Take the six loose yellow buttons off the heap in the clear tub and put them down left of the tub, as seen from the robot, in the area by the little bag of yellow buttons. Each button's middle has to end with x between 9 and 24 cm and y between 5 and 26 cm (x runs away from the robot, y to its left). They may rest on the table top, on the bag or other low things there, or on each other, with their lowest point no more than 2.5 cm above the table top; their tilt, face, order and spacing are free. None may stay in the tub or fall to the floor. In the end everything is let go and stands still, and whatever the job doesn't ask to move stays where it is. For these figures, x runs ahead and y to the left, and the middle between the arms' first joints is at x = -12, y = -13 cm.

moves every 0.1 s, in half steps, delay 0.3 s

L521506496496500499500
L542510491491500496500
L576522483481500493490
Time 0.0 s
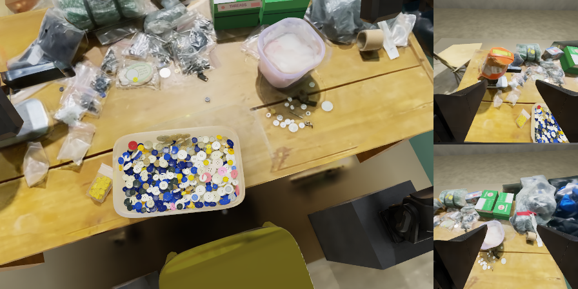C573 R564594343475563573595503531087 L416593293474563573594499534086

L600528477475500491490
L612536474468500488486
L614540474462500485492
L614544474456500484482
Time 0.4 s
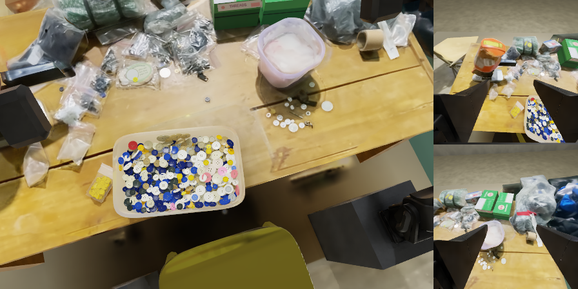C573 R564594343475563573595503531086 L427596290477571567594499533075

L614548474454502484494
L612552476454502486482
L612556476456502486500
L610558477460502485483
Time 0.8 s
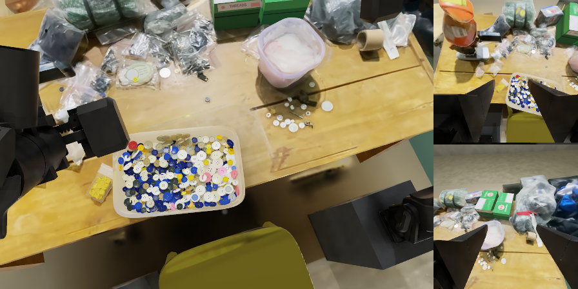C573 R564594343475563573595503531086 L450604285484588545594500533051

L606560478462502485500
L589552481468500488488
L574546485475500491500
L548532492487500494494
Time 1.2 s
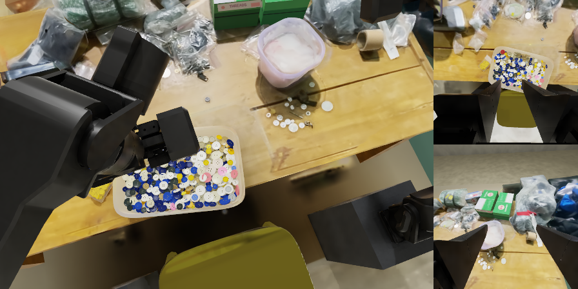C573 R564594343475563573595503531086 L472616280494598517594501533029

L534522494492500497500
L514510499
L506504499
hold
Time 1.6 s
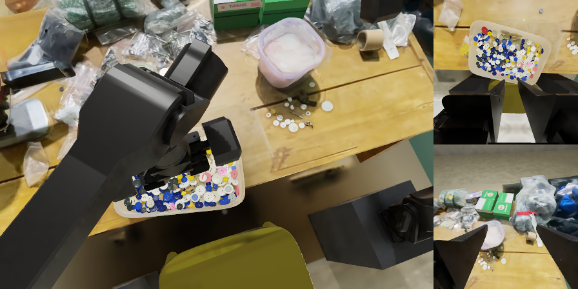C573 R564594343475563573595503531086 L485624277499600501595500533022

hold
hold
hold
L493520505
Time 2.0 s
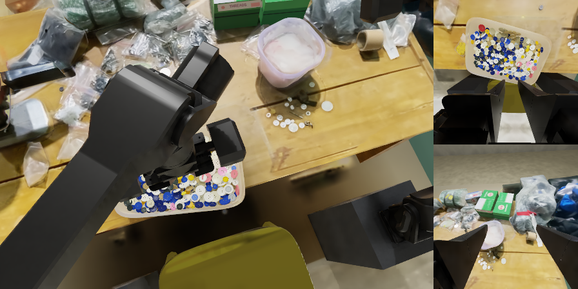C573 R564594343475563573595503531086 L486625277499600501595501533022

L488540510500496500500
L481574515500476500500
L478596518500460498500
L483596513500450498500
L490582510500450498500
L497558506500468500500
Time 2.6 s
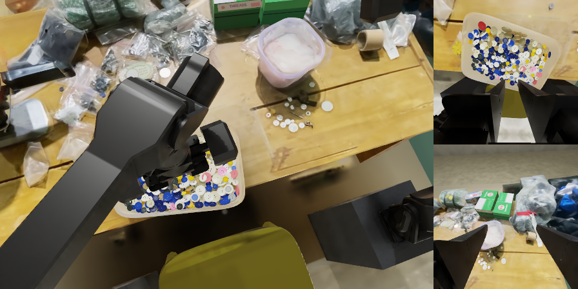C573 R564594343475563573595503531086 L483636279499600501591501541022

L498540502500484500500
L500518500
L500506500
hold
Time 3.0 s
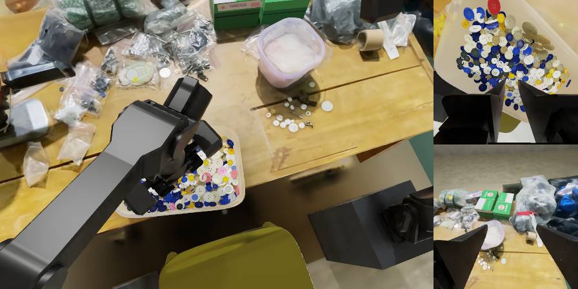C573 R564594343475563573595503531086 L481651281499600501575501566022

hold
L502502502
L501504504
L501508506
L501508506
L500504502
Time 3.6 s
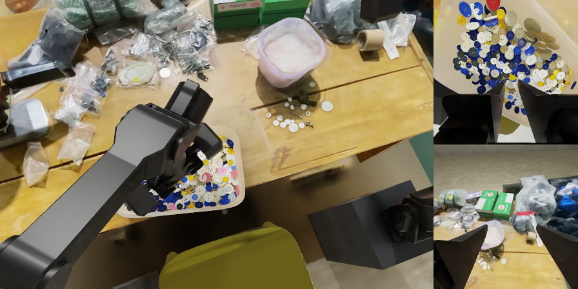C573 R564594343475563573595503531086 L481652281499600501575500566022

L500506500
L500508500
L500508500
L500508500
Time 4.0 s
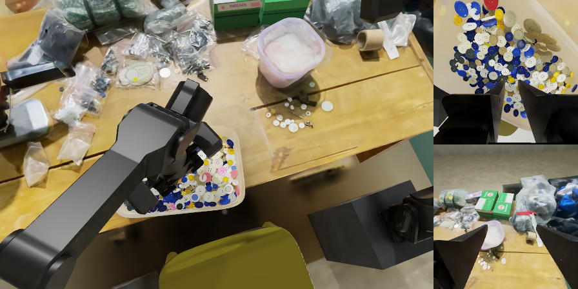C573 R564594343475563573595503531086 L481654281499600500575501566022

L500508500
L500508498
L500508498
L500508500
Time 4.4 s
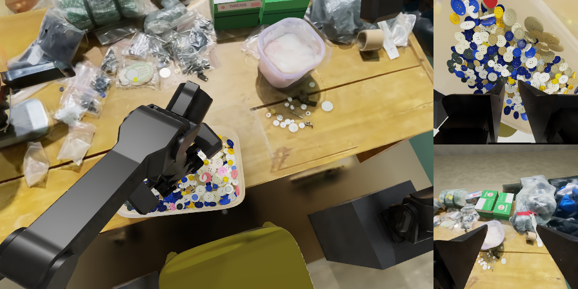C573 R564594343475563573595503531086 L481655281499600501575500566022

L500508500
L500500500
L500500500
L500500500
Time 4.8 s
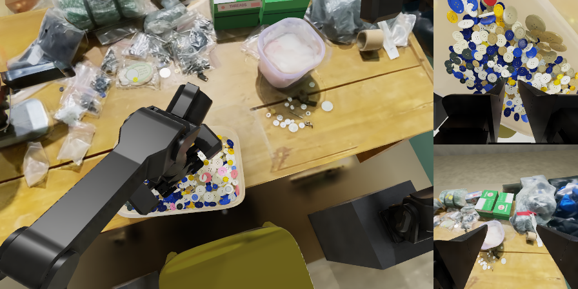C573 R564594343475563573595503531086 L481656281499600501575500566022

L500498498
L500496500
hold
hold
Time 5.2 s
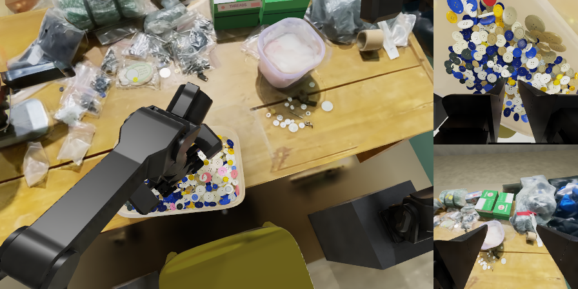C573 R564594343475563573595503531086 L481656282499600501575500566022

L502500500502500498478
L500500500502500500478
L500488500500500500492
L500474500500500500492
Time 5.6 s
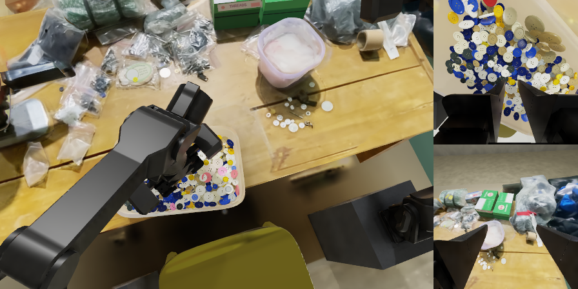C573 R564594343475563573595503531086 L481656281499600501575500566016

L500448500500500498492
L500426500
L500450502
L500484498
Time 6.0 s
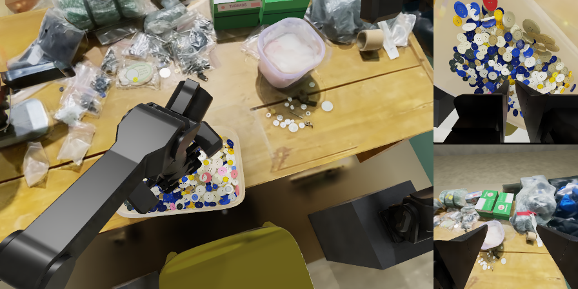C573 R564594343475563573595503531086 L481652282499600501575500566008

hold
hold
hold
L475498491
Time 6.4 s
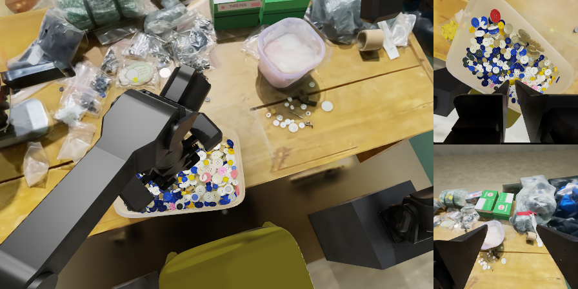C573 R564594343475563573595503531086 L481644282500600501575500567008

L450496483
L410496471500500502492
L383496461
L368498456
L368500456
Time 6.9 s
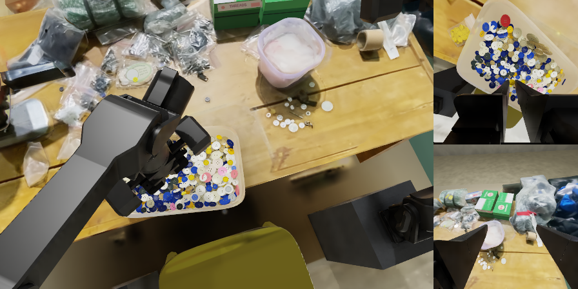C573 R564594343475563573595503531086 L474644279500600501575500567008

L370508456500500502492
L370514456
L391546464
L412574470
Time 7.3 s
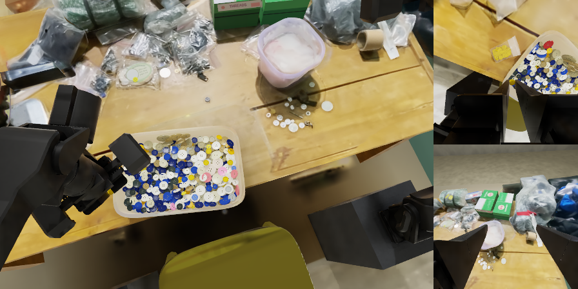C573 R564594343475563573595503531086 L448643271500600500575500567008

L452582483
L475578491
L494558497
L496540499
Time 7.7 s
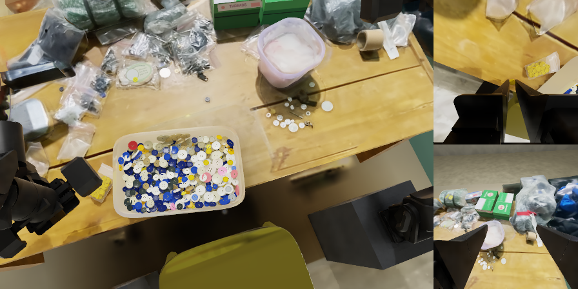C573 R564594343475563573595503531086 L428653264500600500575500566008

L500518502
L500506498
hold
hold
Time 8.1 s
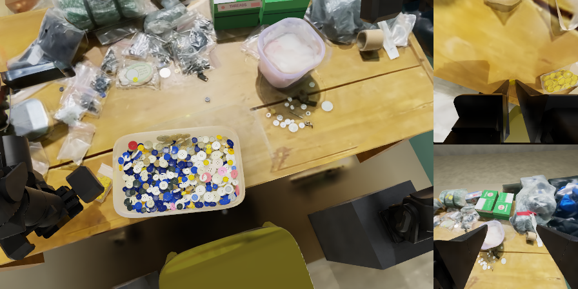C573 R564594343475563573595503531086 L426664263500600500575500566008

L502500500500500500514
L500498502502500500514
L500476500500500502514
L504454501
L517420505
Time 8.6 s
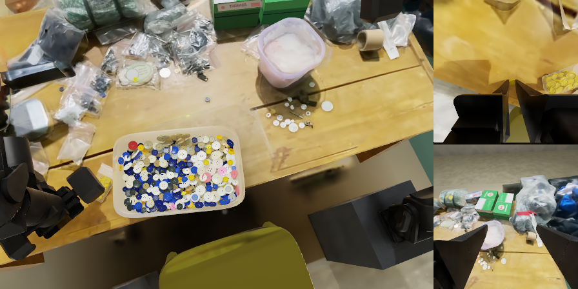C573 R564594343475563573595503531086 L426664263500600500575500566017

L529398509
L565408520
L595434525500500498500
L616468531
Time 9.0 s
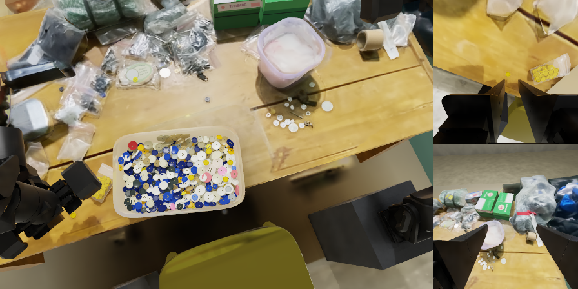C573 R564594343475563573595503531086 L429653264499600501575500566022

L622490534
L626504533
L624504535502498498500
L622512534
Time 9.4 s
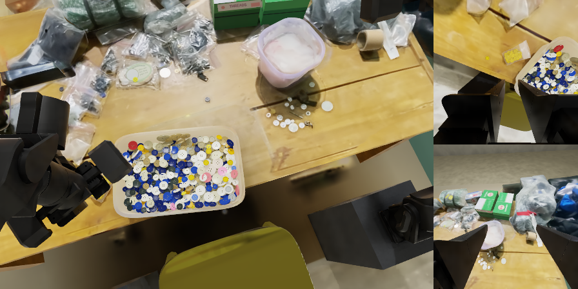C573 R564594343475563573595503531086 L447641269499600500576501566022

L620520536
L599534528
L577542522
L546538514
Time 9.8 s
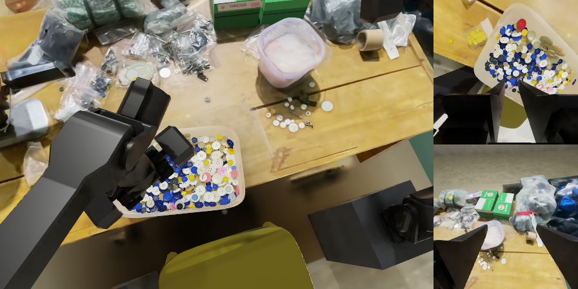C573 R564594343475563573595503531086 L472643276499600501575500566022

L529528507
L511514504
L504506501
hold
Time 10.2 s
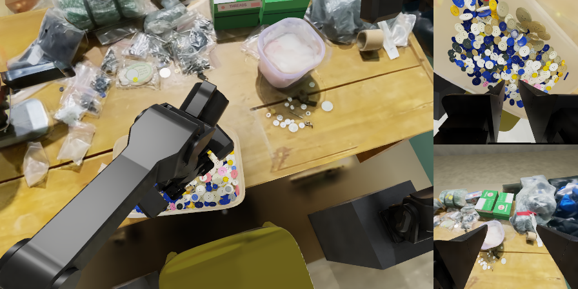C573 R564594343475563573595503531086 L486651280499600501575500566022

hold
L499510504
L499520506
L499522504
L500516502
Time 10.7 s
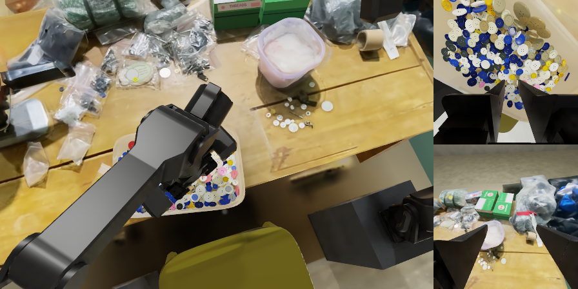C573 R564594343475563573595503531086 L487652280499600501575500566022

L500508500500500498478
L500504500500500498478
L500502500500500500491
L500500498500500500492
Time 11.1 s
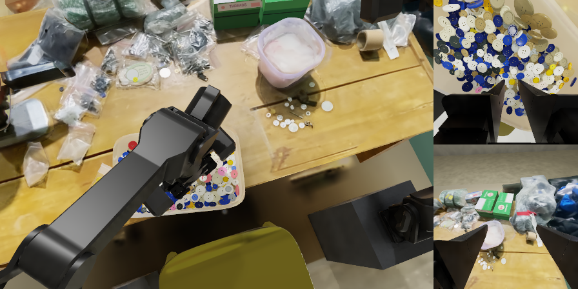C573 R564594343475563573595503531086 L487656281499600501575500566016

L500500500500500500492
L502500500500500500492
L500486500
L500472500
L500446502
L500426500
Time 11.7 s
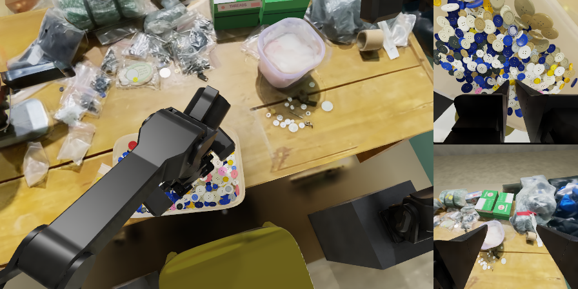C573 R564594343475563573595503531086 L487656281499600501575500566008

L500448500
L498482500
hold
hold
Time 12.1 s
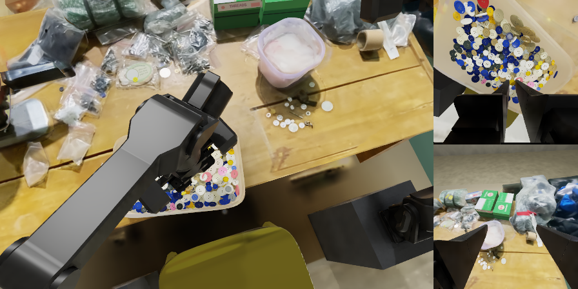C573 R564594343475563573595503531086 L487645281499600501575500566008

hold
L478498496
L455496492
L415496485
L389496482500504502492
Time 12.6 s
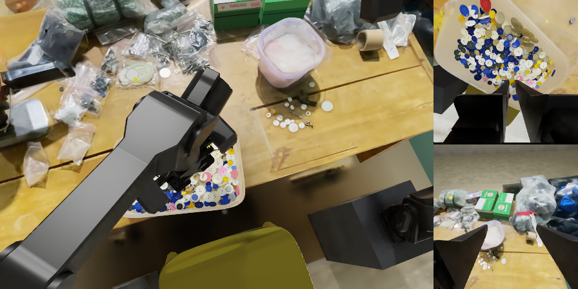C573 R564594343475563573595503531086 L486644281499600501575500566008

L374498477
L374498477500506500492
L372500477
L372500477500506502492
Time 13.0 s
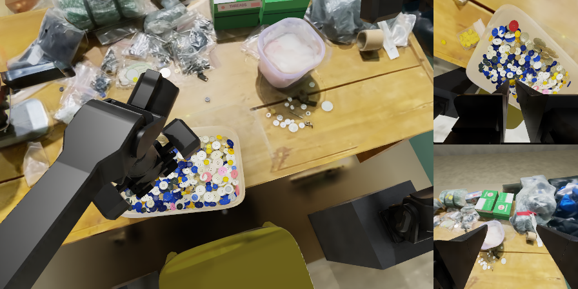C573 R564594343475563573595503531086 L469643278499600501575500566008

L374512477
L376524478502504502492
L406552483
L431574488500504500492
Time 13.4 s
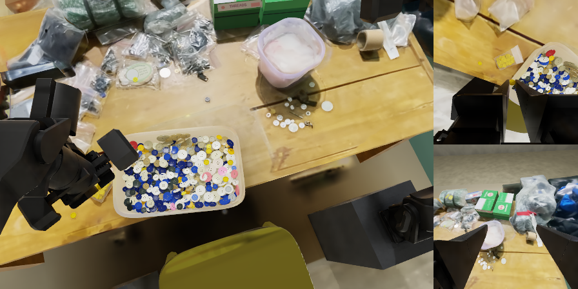C573 R564594343475563573595503531086 L443643274500600500577500563008

L465578494
L482570497
L496548499
L496534499
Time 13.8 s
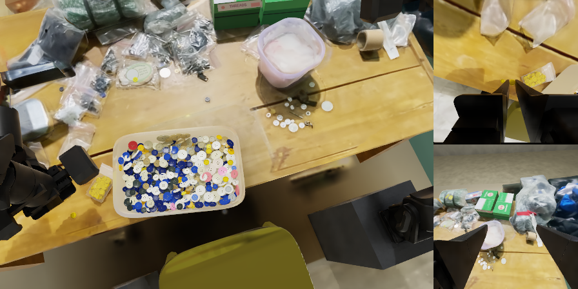C573 R564594343475563573595503531086 L426655270499600501579500562008

L500516502
L500506500
hold
hold
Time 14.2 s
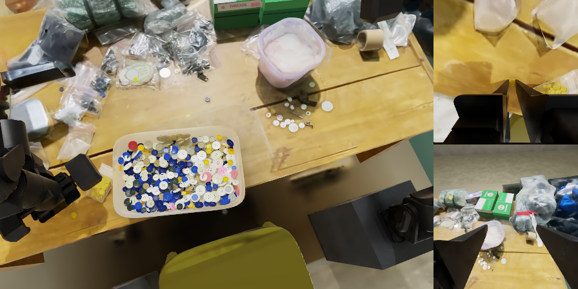C573 R564594343475563573595503531086 L424664270500600500579500561008

L500498500500500500514
L500498500500500500514
L502472500500500500513
L504446501
L523410506
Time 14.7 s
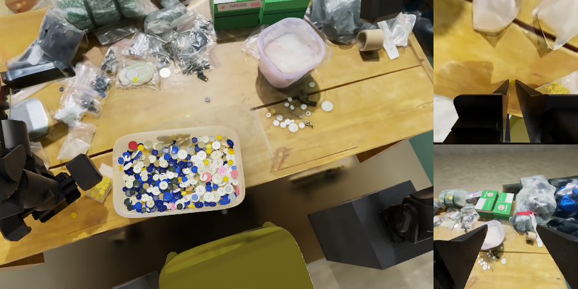C573 R564594343475563573595503531086 L424664270500600501579500561017

L543388510
L584410521502502500500
L615446529
L634480534500504498500
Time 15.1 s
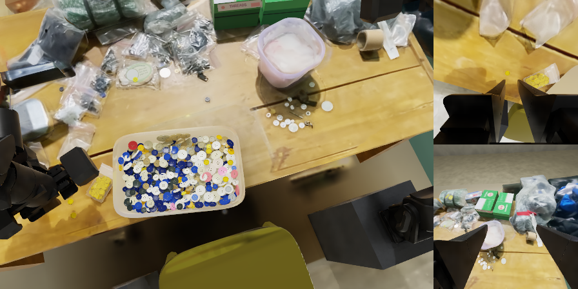C573 R564594343475563573595503531086 L427651271500600501580500561021

L634494534
L636502533498504500500
L638500537500506498500
L636508537
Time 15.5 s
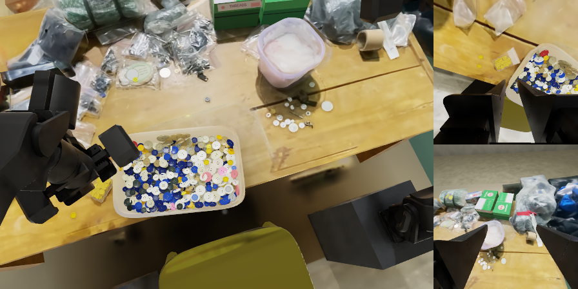C573 R564594343475563573595503531086 L450641277500600501581500559021

L634516534500502500500
L613530529
L593542523500502498500
L556540516
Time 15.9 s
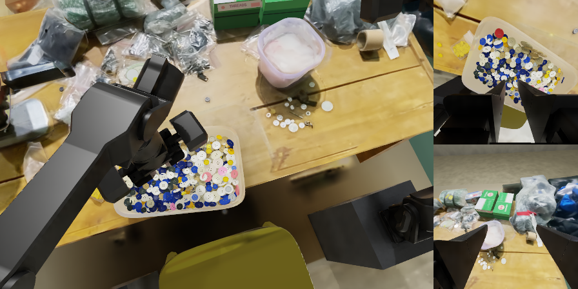C573 R564594343475563573595503531086 L477643284500600501583500556021

L535532510
L513516504
L504506501
hold
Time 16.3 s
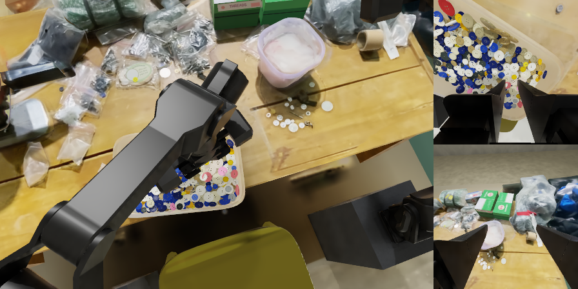C573 R564594343475563573595503531086 L493650288500600501583500555021

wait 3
L500510500
L500520502
L500522502
L500518500
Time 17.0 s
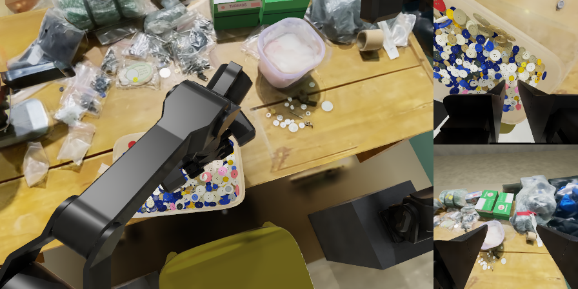C573 R564594343475563573595503531086 L494652288500600501583500555021

L498510498500500500479
L500502500500500500479
L500500500500500500492
L500500502500500500492
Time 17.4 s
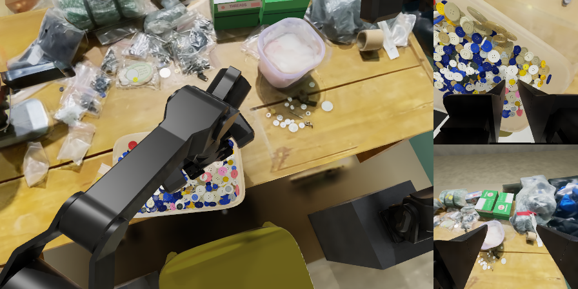C573 R564594343475563573595503531086 L494656289500600501583499556015

L500500500500500500492
hold
L500486500
L500472500
L500446500
L500426498
L500450500
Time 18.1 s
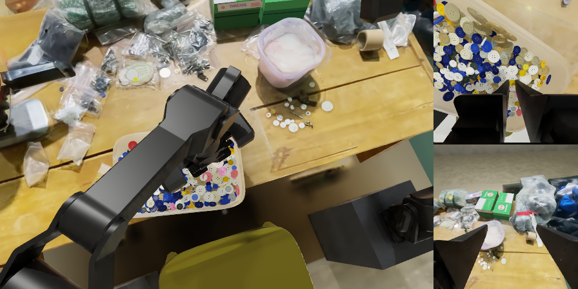C573 R564594343475563573595503531086 L494654289500600502583499556008

L500484500
hold
hold
hold
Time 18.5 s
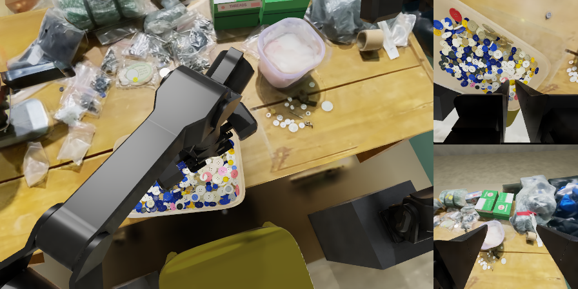C573 R564594343475563573595503531086 L494644289500600501583499556008

L476498496
L455496492
L419496487
L395494483500500502492
L378498480
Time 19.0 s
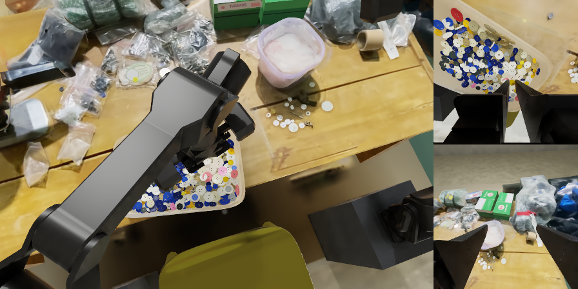C573 R564594343475563573595503531086 L492644288500600501583499556008

L376500480
L376502480
L376502480500502502492
L374500479
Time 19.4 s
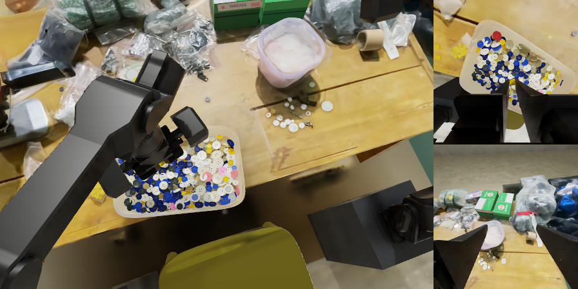C573 R564594343475563573595503531086 L471643285500600500582500557008

L374502479
L378516478
L384528479
L411554486502500502492
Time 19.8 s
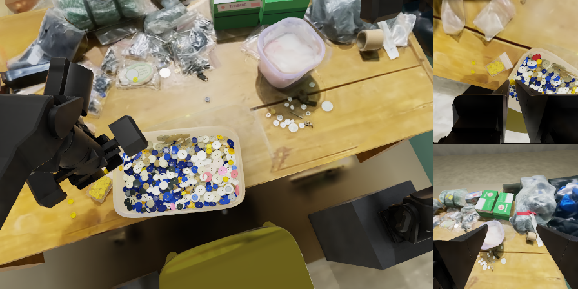C573 R564594343475563573595503531086 L445643281500600500583500556008

L437576491
L469578494
L484568497
L496548499
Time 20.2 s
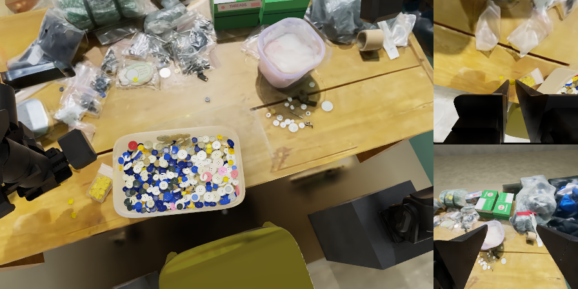C573 R564594343475563573595503531086 L425651278500600501583499556008

L498532500
L500516500
L500506500
hold
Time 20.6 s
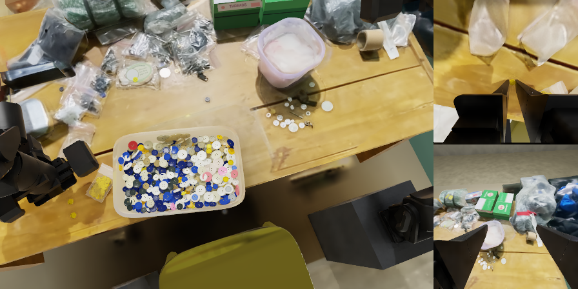C573 R564594343475563573595503531086 L422663277500600501583499556008

hold
L500500498498500500514
L500498498498500500514
L502476500500500500514
L502454502
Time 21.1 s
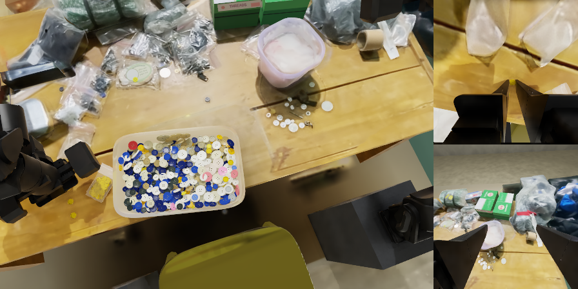C573 R564594343475563573595503531086 L422664277500600501583499556009

L515418507
L531396508
L568408518
L596434521
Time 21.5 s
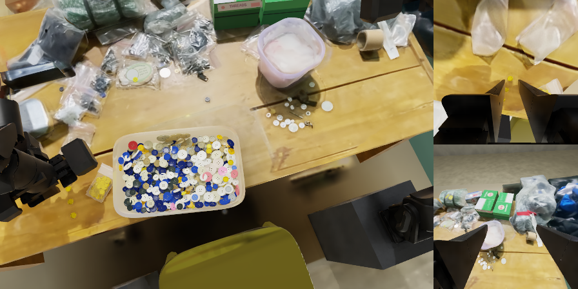C573 R564594343475563573595503531086 L423658277500600501583499556023

L615468527
L623488530500500498500
L625502531
L627500531
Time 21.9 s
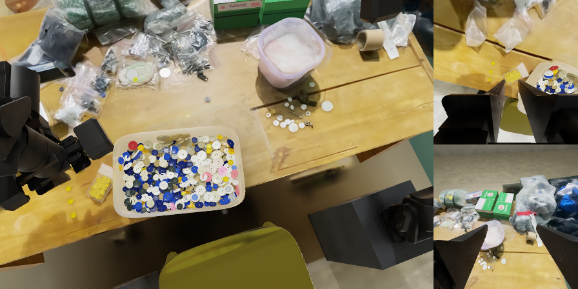C573 R564594343475563573595503531086 L437642281499600501583500555023

L627500531
L627500529500500498500
L623512528
L621520528
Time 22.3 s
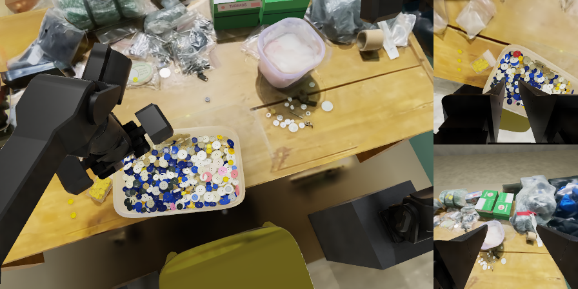C573 R564594343475563573595503531086 L462642287499600501583500555023

L598534522
L578540518
L547536512
L529528509
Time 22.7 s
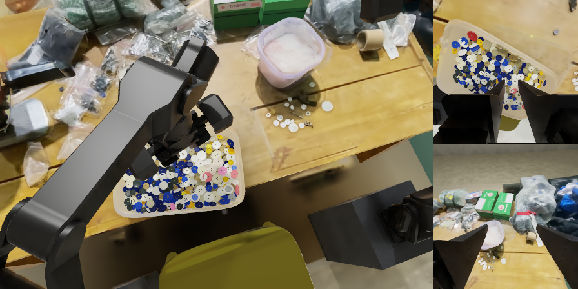C573 R564594343475563573595503531086 L487645292500600501583500555023

L513514504
L504504501
hold
hold
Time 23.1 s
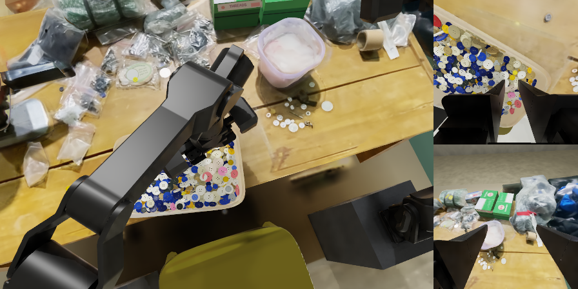C573 R564594343475563573595503531086 L496652294499600501583500555023

hold
L498510502
L497520504
L498522502
L498520500
L500510500500500498478
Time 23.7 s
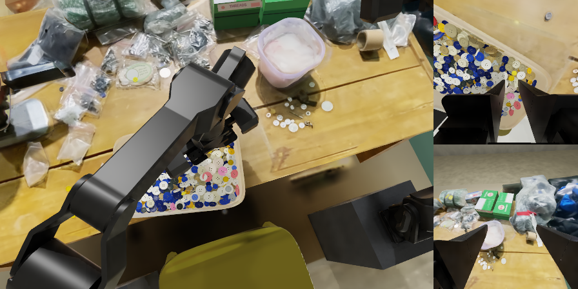C573 R564594343475563573595503531086 L496653295499600501583500555023

L500502500500500498478
L500500498500500500491
L500500500500500500492
L500502500500500500492
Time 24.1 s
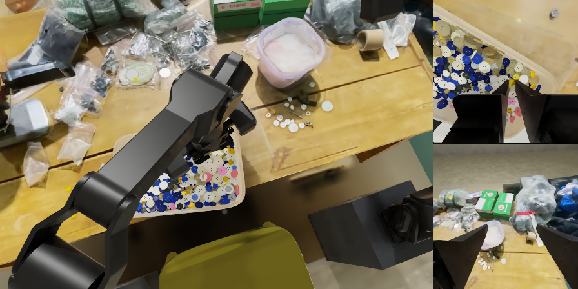C573 R564594343475563573595503531086 L495656295499600501583500556009

L500500500500500500492
L500486500
L500474500
L502444502
L500426500
L500448500
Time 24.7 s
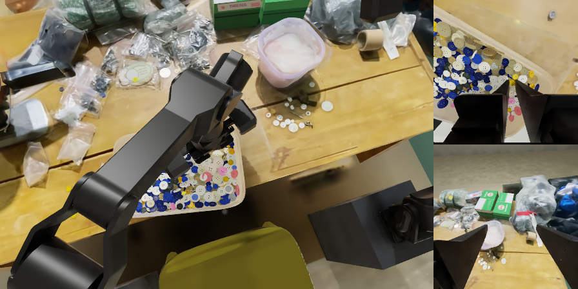C573 R564594343475563573595503531086 L495654295500600502583499556008

L500484498
hold
hold
hold
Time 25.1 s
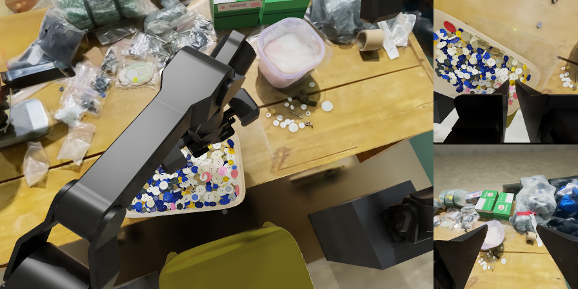C573 R564594343475563573595503531086 L495644295499600501583500556008

hold
L475498489
L453496479
L415496464500496500492
L391496452500494500492
L376500445500490502492
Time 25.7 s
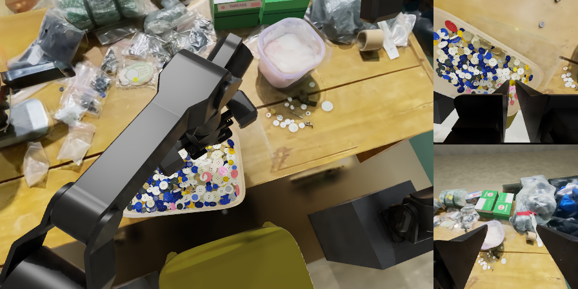C573 R564594343475563573595503531086 L493644293499600501583500556008

L376500443500490502492
L376502445500490500492
L374502443500488500492
L374502443500488502492
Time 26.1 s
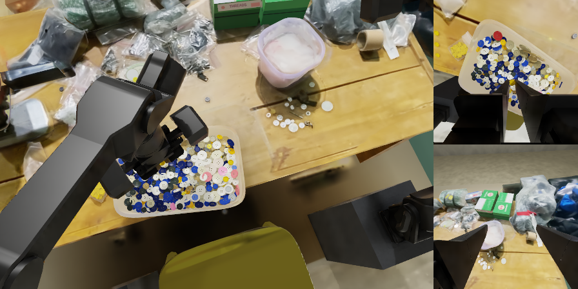C573 R564594343475563573595503531086 L471643284499600501580500560008

L376500443500488502492
L376508445500490500492
L376514445500490500492
L401546454500494502492
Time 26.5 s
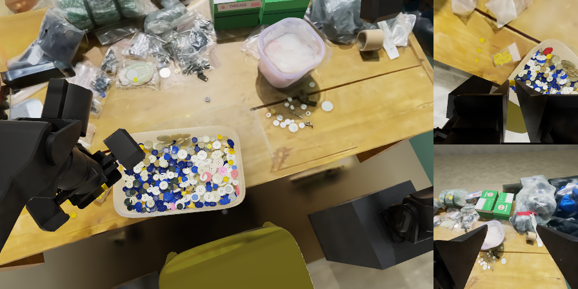C573 R564594343475563573595503531086 L446643273499600501575500566008

L425574466500496502492
L457582480
L477576492
L494554497
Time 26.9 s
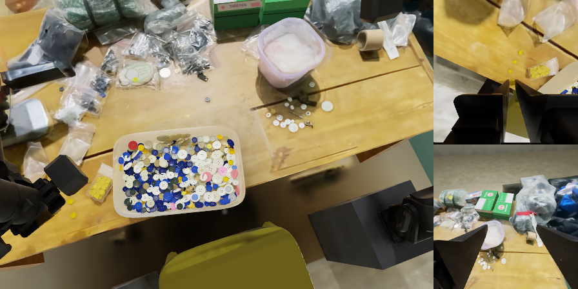C573 R564594343475563573595503531086 L424649263500600500571500570008

L496538499
L498516502
L500506500
hold
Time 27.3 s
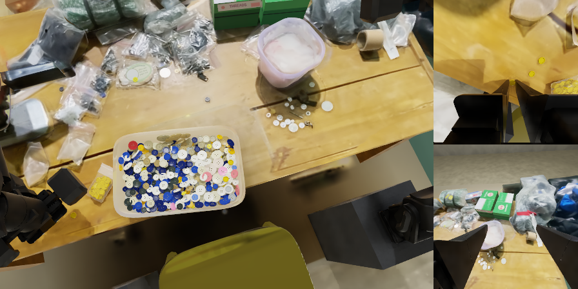C573 R564594343475563573595503531086 L420663261499600501570500571008

hold
L500498500500500500514
L500498500500500500514
L502472500500500500513
L504446501
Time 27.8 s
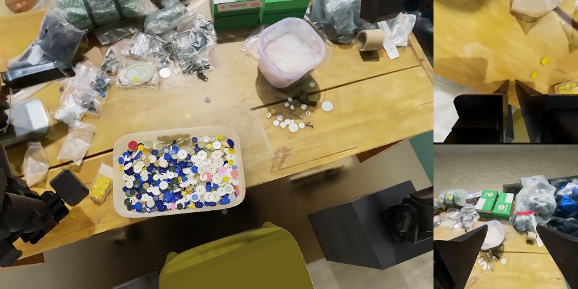C573 R564594343475563573595503531086 L420664261499600500570500571009

L523410506
L543388510
L582410519502496498500
L613446525500492498500
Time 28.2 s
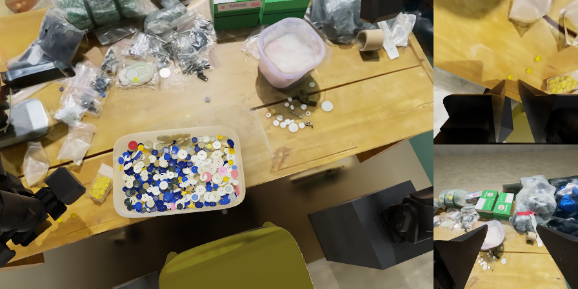C573 R564594343475563573595503531086 L421657261499600500571500571021

L633478530500490498500
L637492529500488498500
L637502529500488498500
L637502531500486498500
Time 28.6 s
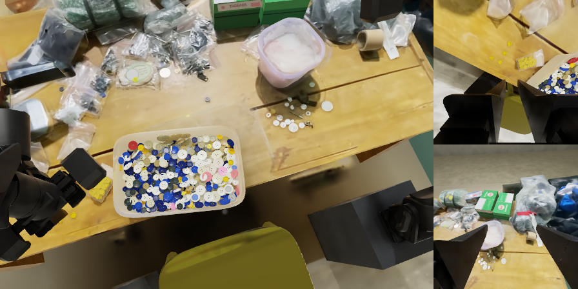C573 R564594343475563573595503531086 L438642266499600501569500573021

L637500531500486500500
L637500531500488500500
L636506533500490498500
L634514532500490498500
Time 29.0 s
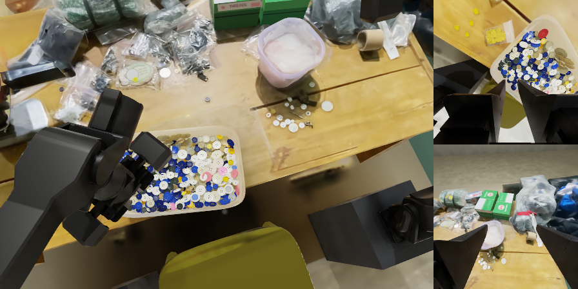C573 R564594343475563573595503531086 L466642271499600501562500579021

L613530525500492498500
L592540521
L558540515
L537530509
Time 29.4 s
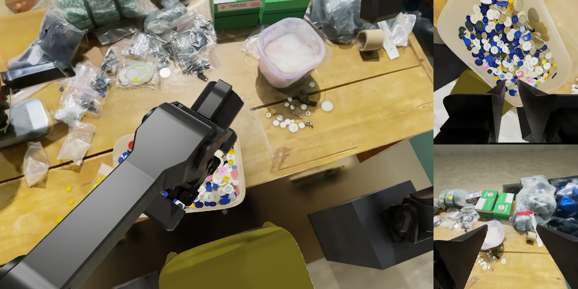C573 R564594343475563573595503531086 L492644277499600501556500583021

L513516504
L504506501
hold
hold
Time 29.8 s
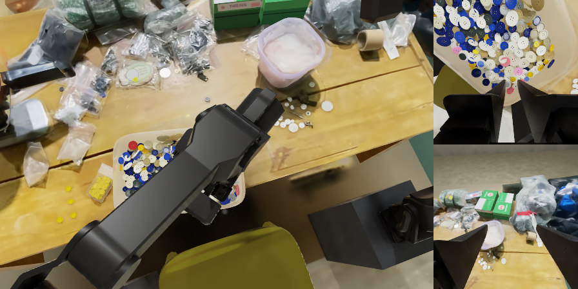C573 R564594343475563573595503531086 L503652280499600501556500583021

hold
L502510500
L506520501
L504522499
L500516500
L498510500500500500479
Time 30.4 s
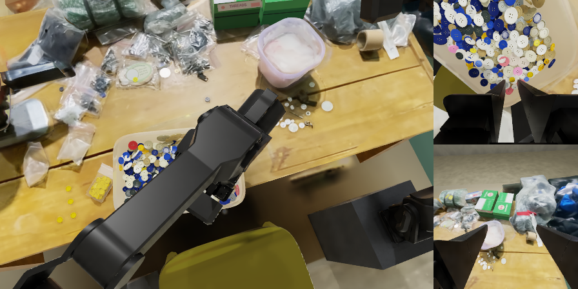C573 R564594343475563573595503531086 L504653280500600501556500583021

L500504500500500500479
L500502500500500500492
L500500500500500500493
L500500500500500500493
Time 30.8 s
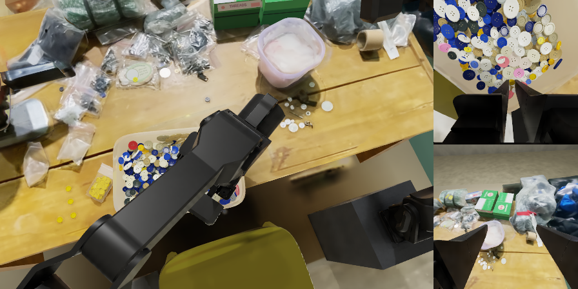C573 R564594343475563573595503531086 L504656280500600501556499583009

hold
L500486500
L500472500
L502444502
L500424500
L500448500
L500482500
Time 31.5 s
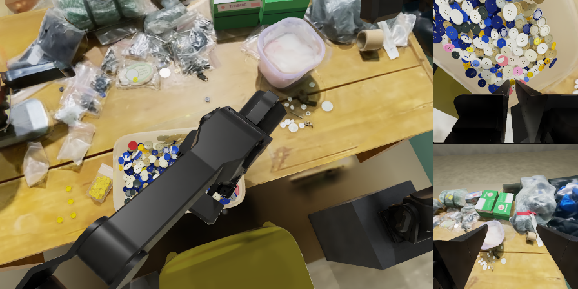C573 R564594343475563573595503531086 L504652280500600501556499583008

hold
hold
hold
L478500498
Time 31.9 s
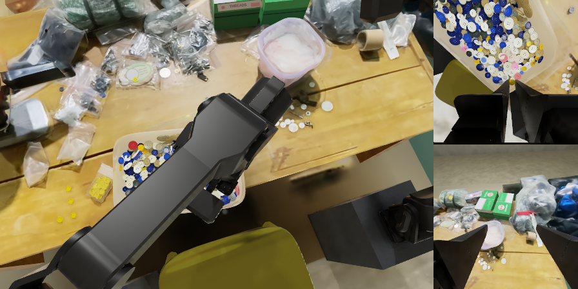C573 R564594343475563573595503531086 L504644280500600501556499583008

L454498494
L417496489500494502493
L393494485500492502493
L377498482500488500493
L373500483500488500493
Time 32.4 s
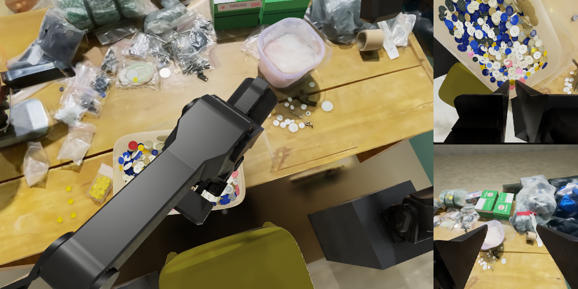C573 R564594343475563573595503531086 L498644279499600501555500584008

L373502483500486500493
L373500483500484500493
L373500481500482500493
L373500481500482502493
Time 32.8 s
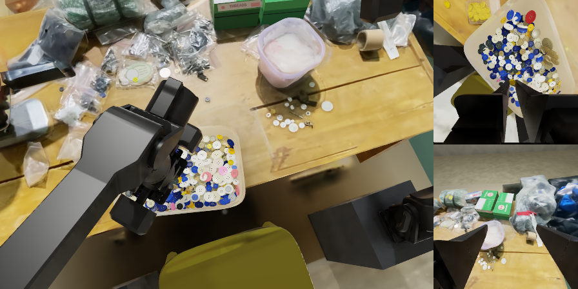C573 R564594343475563573595503531086 L473643276499600500547500588008

L373500481500482502493
L373500481500484500493
L377512482502486500493
L381526483502488500493
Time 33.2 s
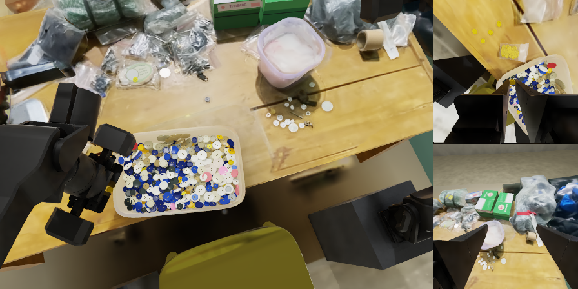C573 R564594343475563573595503531086 L448643272499600500536500593008

L409554488500492502493
L435574490
L466578496
L482568499
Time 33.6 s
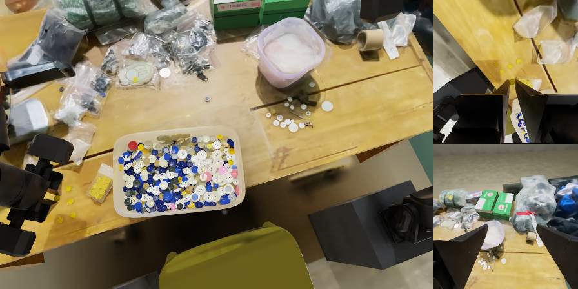C573 R564594343475563573595503531086 L424647269499600500527500596008

L494548501
L498532500
L498514500
L500504500
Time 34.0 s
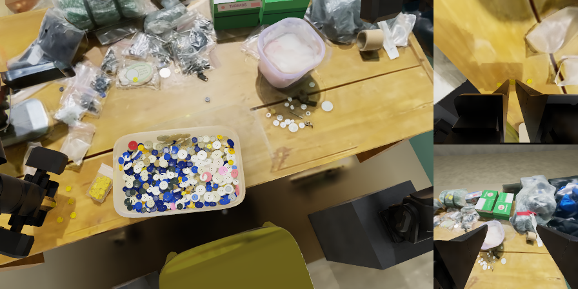C573 R564594343475563573595503531086 L417661268499600500526500597008

hold
hold
L500500500500498500515
L500498500500498500515
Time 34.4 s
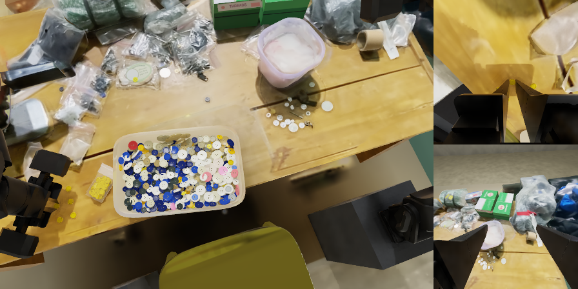C573 R564594343475563573595503531086 L417664268499600500526500597008

L502476500500500500514
L504452503
L517416507
L533394508
L570408517502494498500
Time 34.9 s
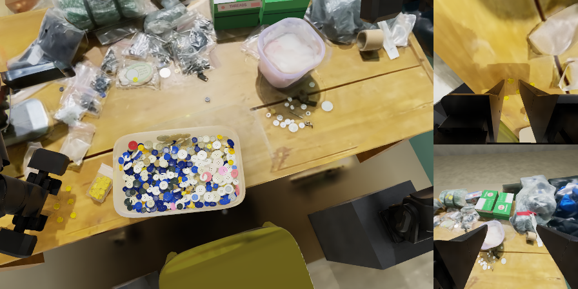C573 R564594343475563573595503531086 L417661268499600500526500597023

L600436522500490498500
L621472528500486498500
L627490531500484498500
L627500531500482498500
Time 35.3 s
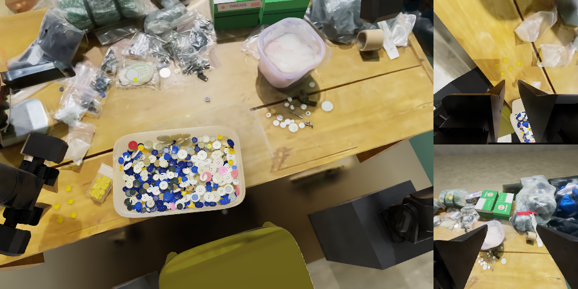C573 R564594343475563573595503531086 L427644270499600500524500597022

L627500531502482498500
L629500529502480498500
L628500531500480498500
L628500531500482498500
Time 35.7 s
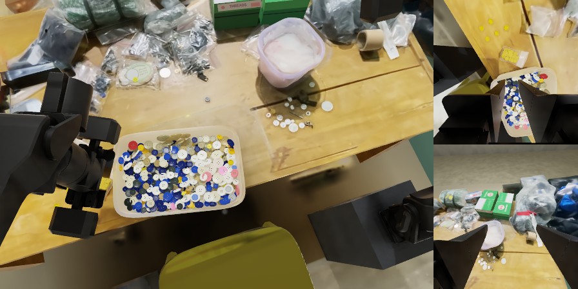C573 R564594343475563573595503531086 L452641276499600500514500599022

L628502531500482498500
L627510529500486498500
L623518528500488500500
L601532524500492500500
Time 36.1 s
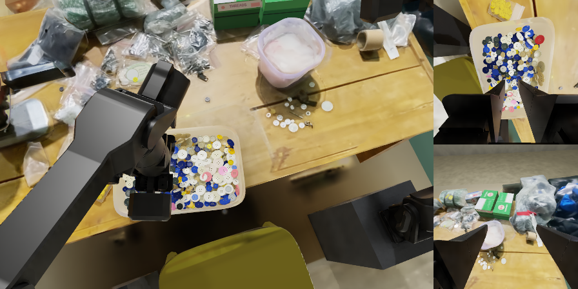C573 R564594343475563573595503531086 L478642282499600500501500600022

L580540520
L548536515
L531528510
L513514504
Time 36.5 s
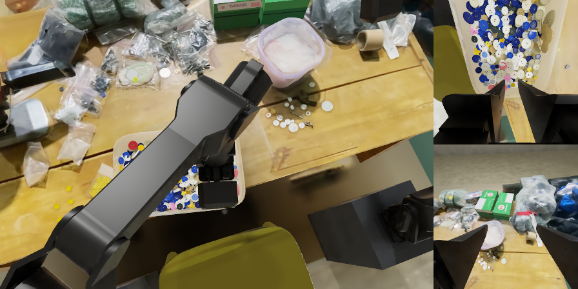C573 R564594343475563573595503531086 L500647287499600500494500600022

L506504501
L502500500
hold
hold
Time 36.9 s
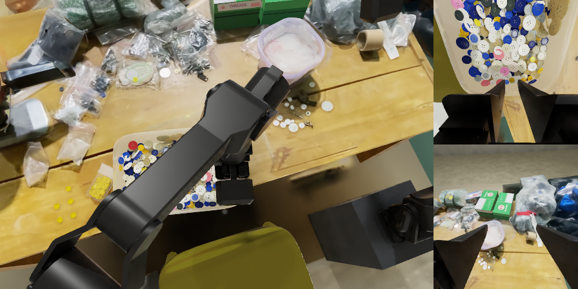C573 R564594343475563573595503531086 L506652288499600500494500600022

hold
L502510502
L508520503
L504524501
L502518498
L500510498500498500478
L498504500500498500478
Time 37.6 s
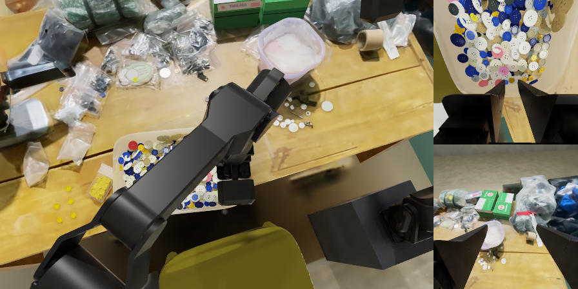C573 R564594343475563573595503531086 L507654288499600501494499600022

L498500500500498500491
L500500500500500500492
L498502500500500500492
L500502500500500500492
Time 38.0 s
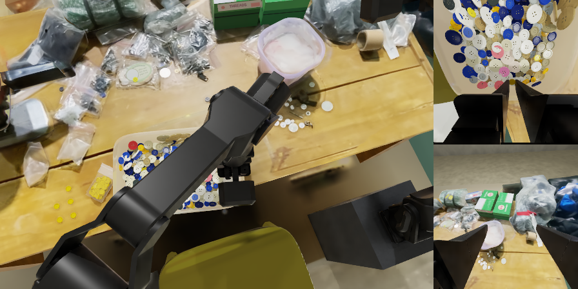C573 R564594343475563573595503531086 L507656288499600501493499600008

L498488500
L498472500
L502444500
L502424500
L502448500
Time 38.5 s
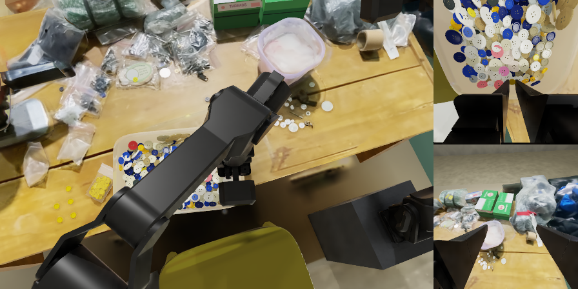C573 R564594343475563573595503531086 L507655288499600501493499600008

L500484500
hold
hold
hold
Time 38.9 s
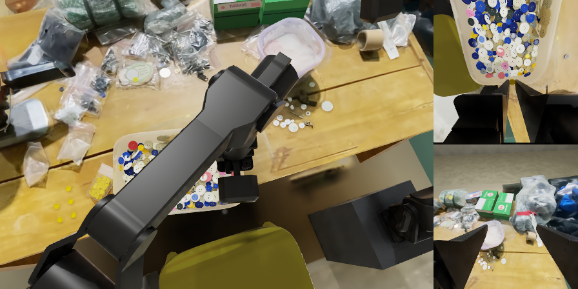C573 R564594343475563573595503531086 L507644288499600500493500600008

hold
L476498496
L452494493
L411496486
L387496484
L371498481
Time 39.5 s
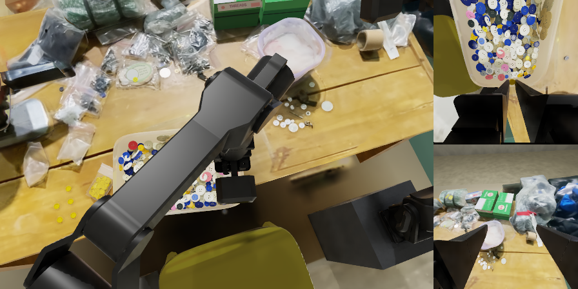C573 R564594343475563573595503531086 L504644288499600500493500600008

L371500481500502502492
L370502478
L368502478
L370500478
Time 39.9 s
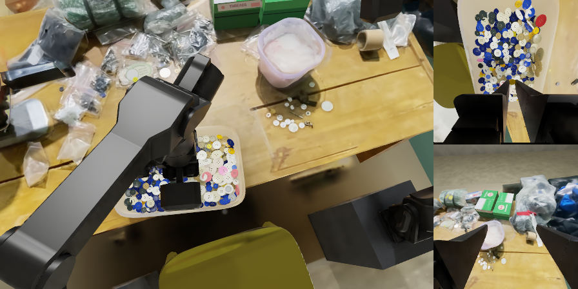C573 R564594343475563573595503531086 L481643285499600500493500600008

L369500480
L369500480500500502492
L369500480
L369510480
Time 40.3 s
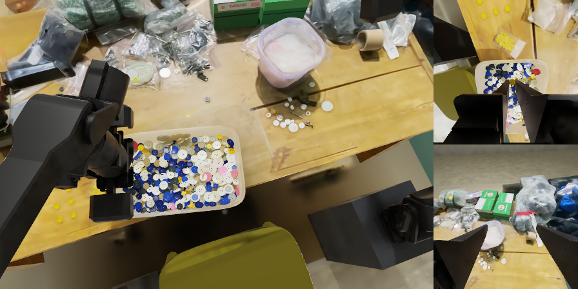C573 R564594343475563573595503531086 L454643281499600500493500600008

L371518481
L397550483
L425574488
L461582493
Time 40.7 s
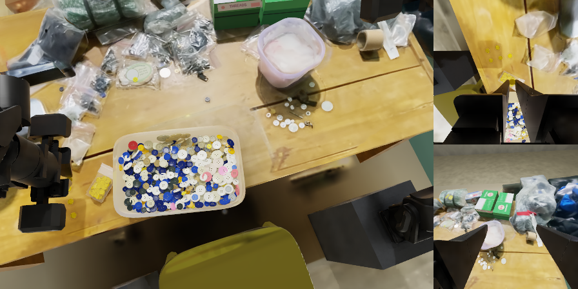C573 R564594343475563573595503531086 L428644277499600500493500600008

L482572497
L494552499
L496536499
L500516502
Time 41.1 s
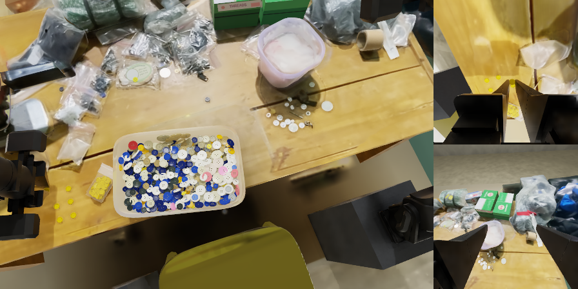C573 R564594343475563573595503531086 L415658275499600500493500600008

L500506500
hold
hold
hold
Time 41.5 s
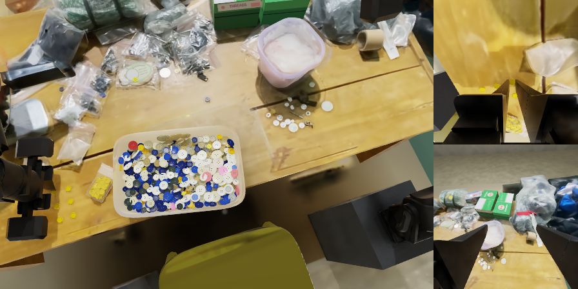C573 R564594343475563573595503531086 L414664274499600500493500600008

L500500500500500502514
L500498502502500502514
L500480500500500500514
L502462500
L501432496
L503414492
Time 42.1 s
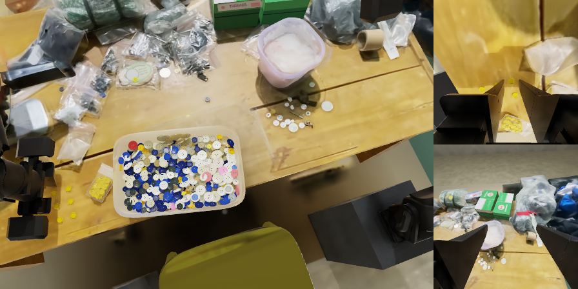C573 R564594343475563573595503531086 L415663275499600500493500600024

L504416489
L505428485
L504450489
L503466492
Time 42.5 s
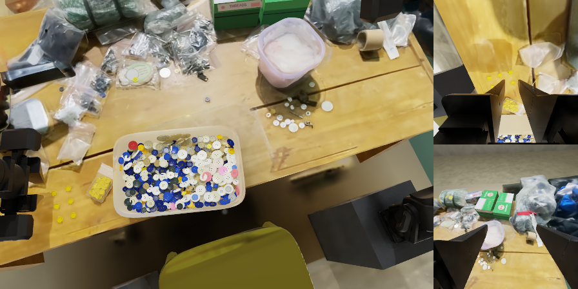C573 R564594343475563573595503531086 L415650274499600500493500600023

L503486496
L500494500
hold
hold
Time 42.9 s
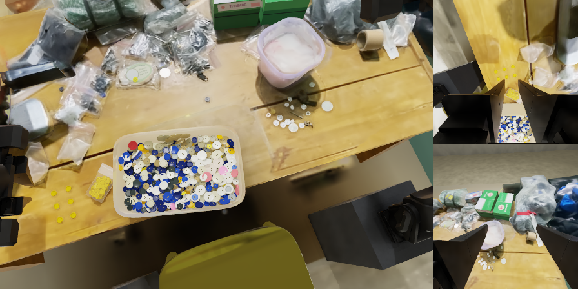C573 R564594343475563573595503531086 L416641272499600500493500600023

hold
hold
hold
hold
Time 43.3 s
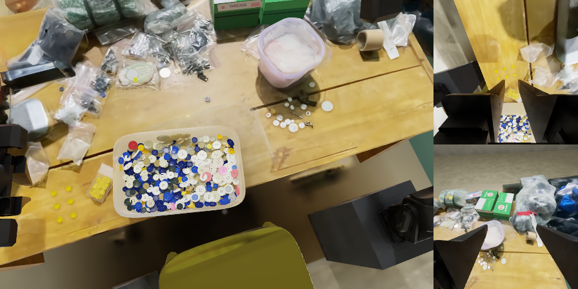C573 R564594343475563573595503531086 L416640272499600500493500600023

hold
hold
hold
hold
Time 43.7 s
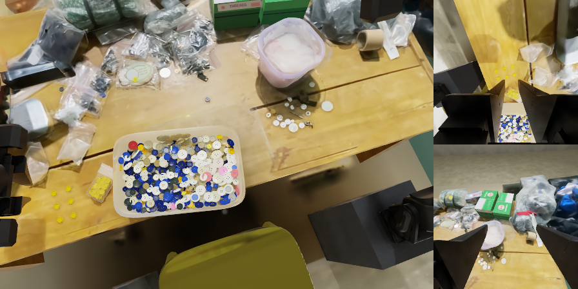C573 R564594343475563573595503531086 L416640272499600500493500600023

hold
hold
hold
hold
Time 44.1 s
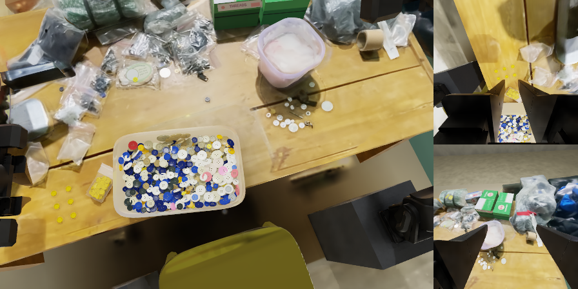C573 R564594343475563573595503531086 L416640272499600500493500600023

done
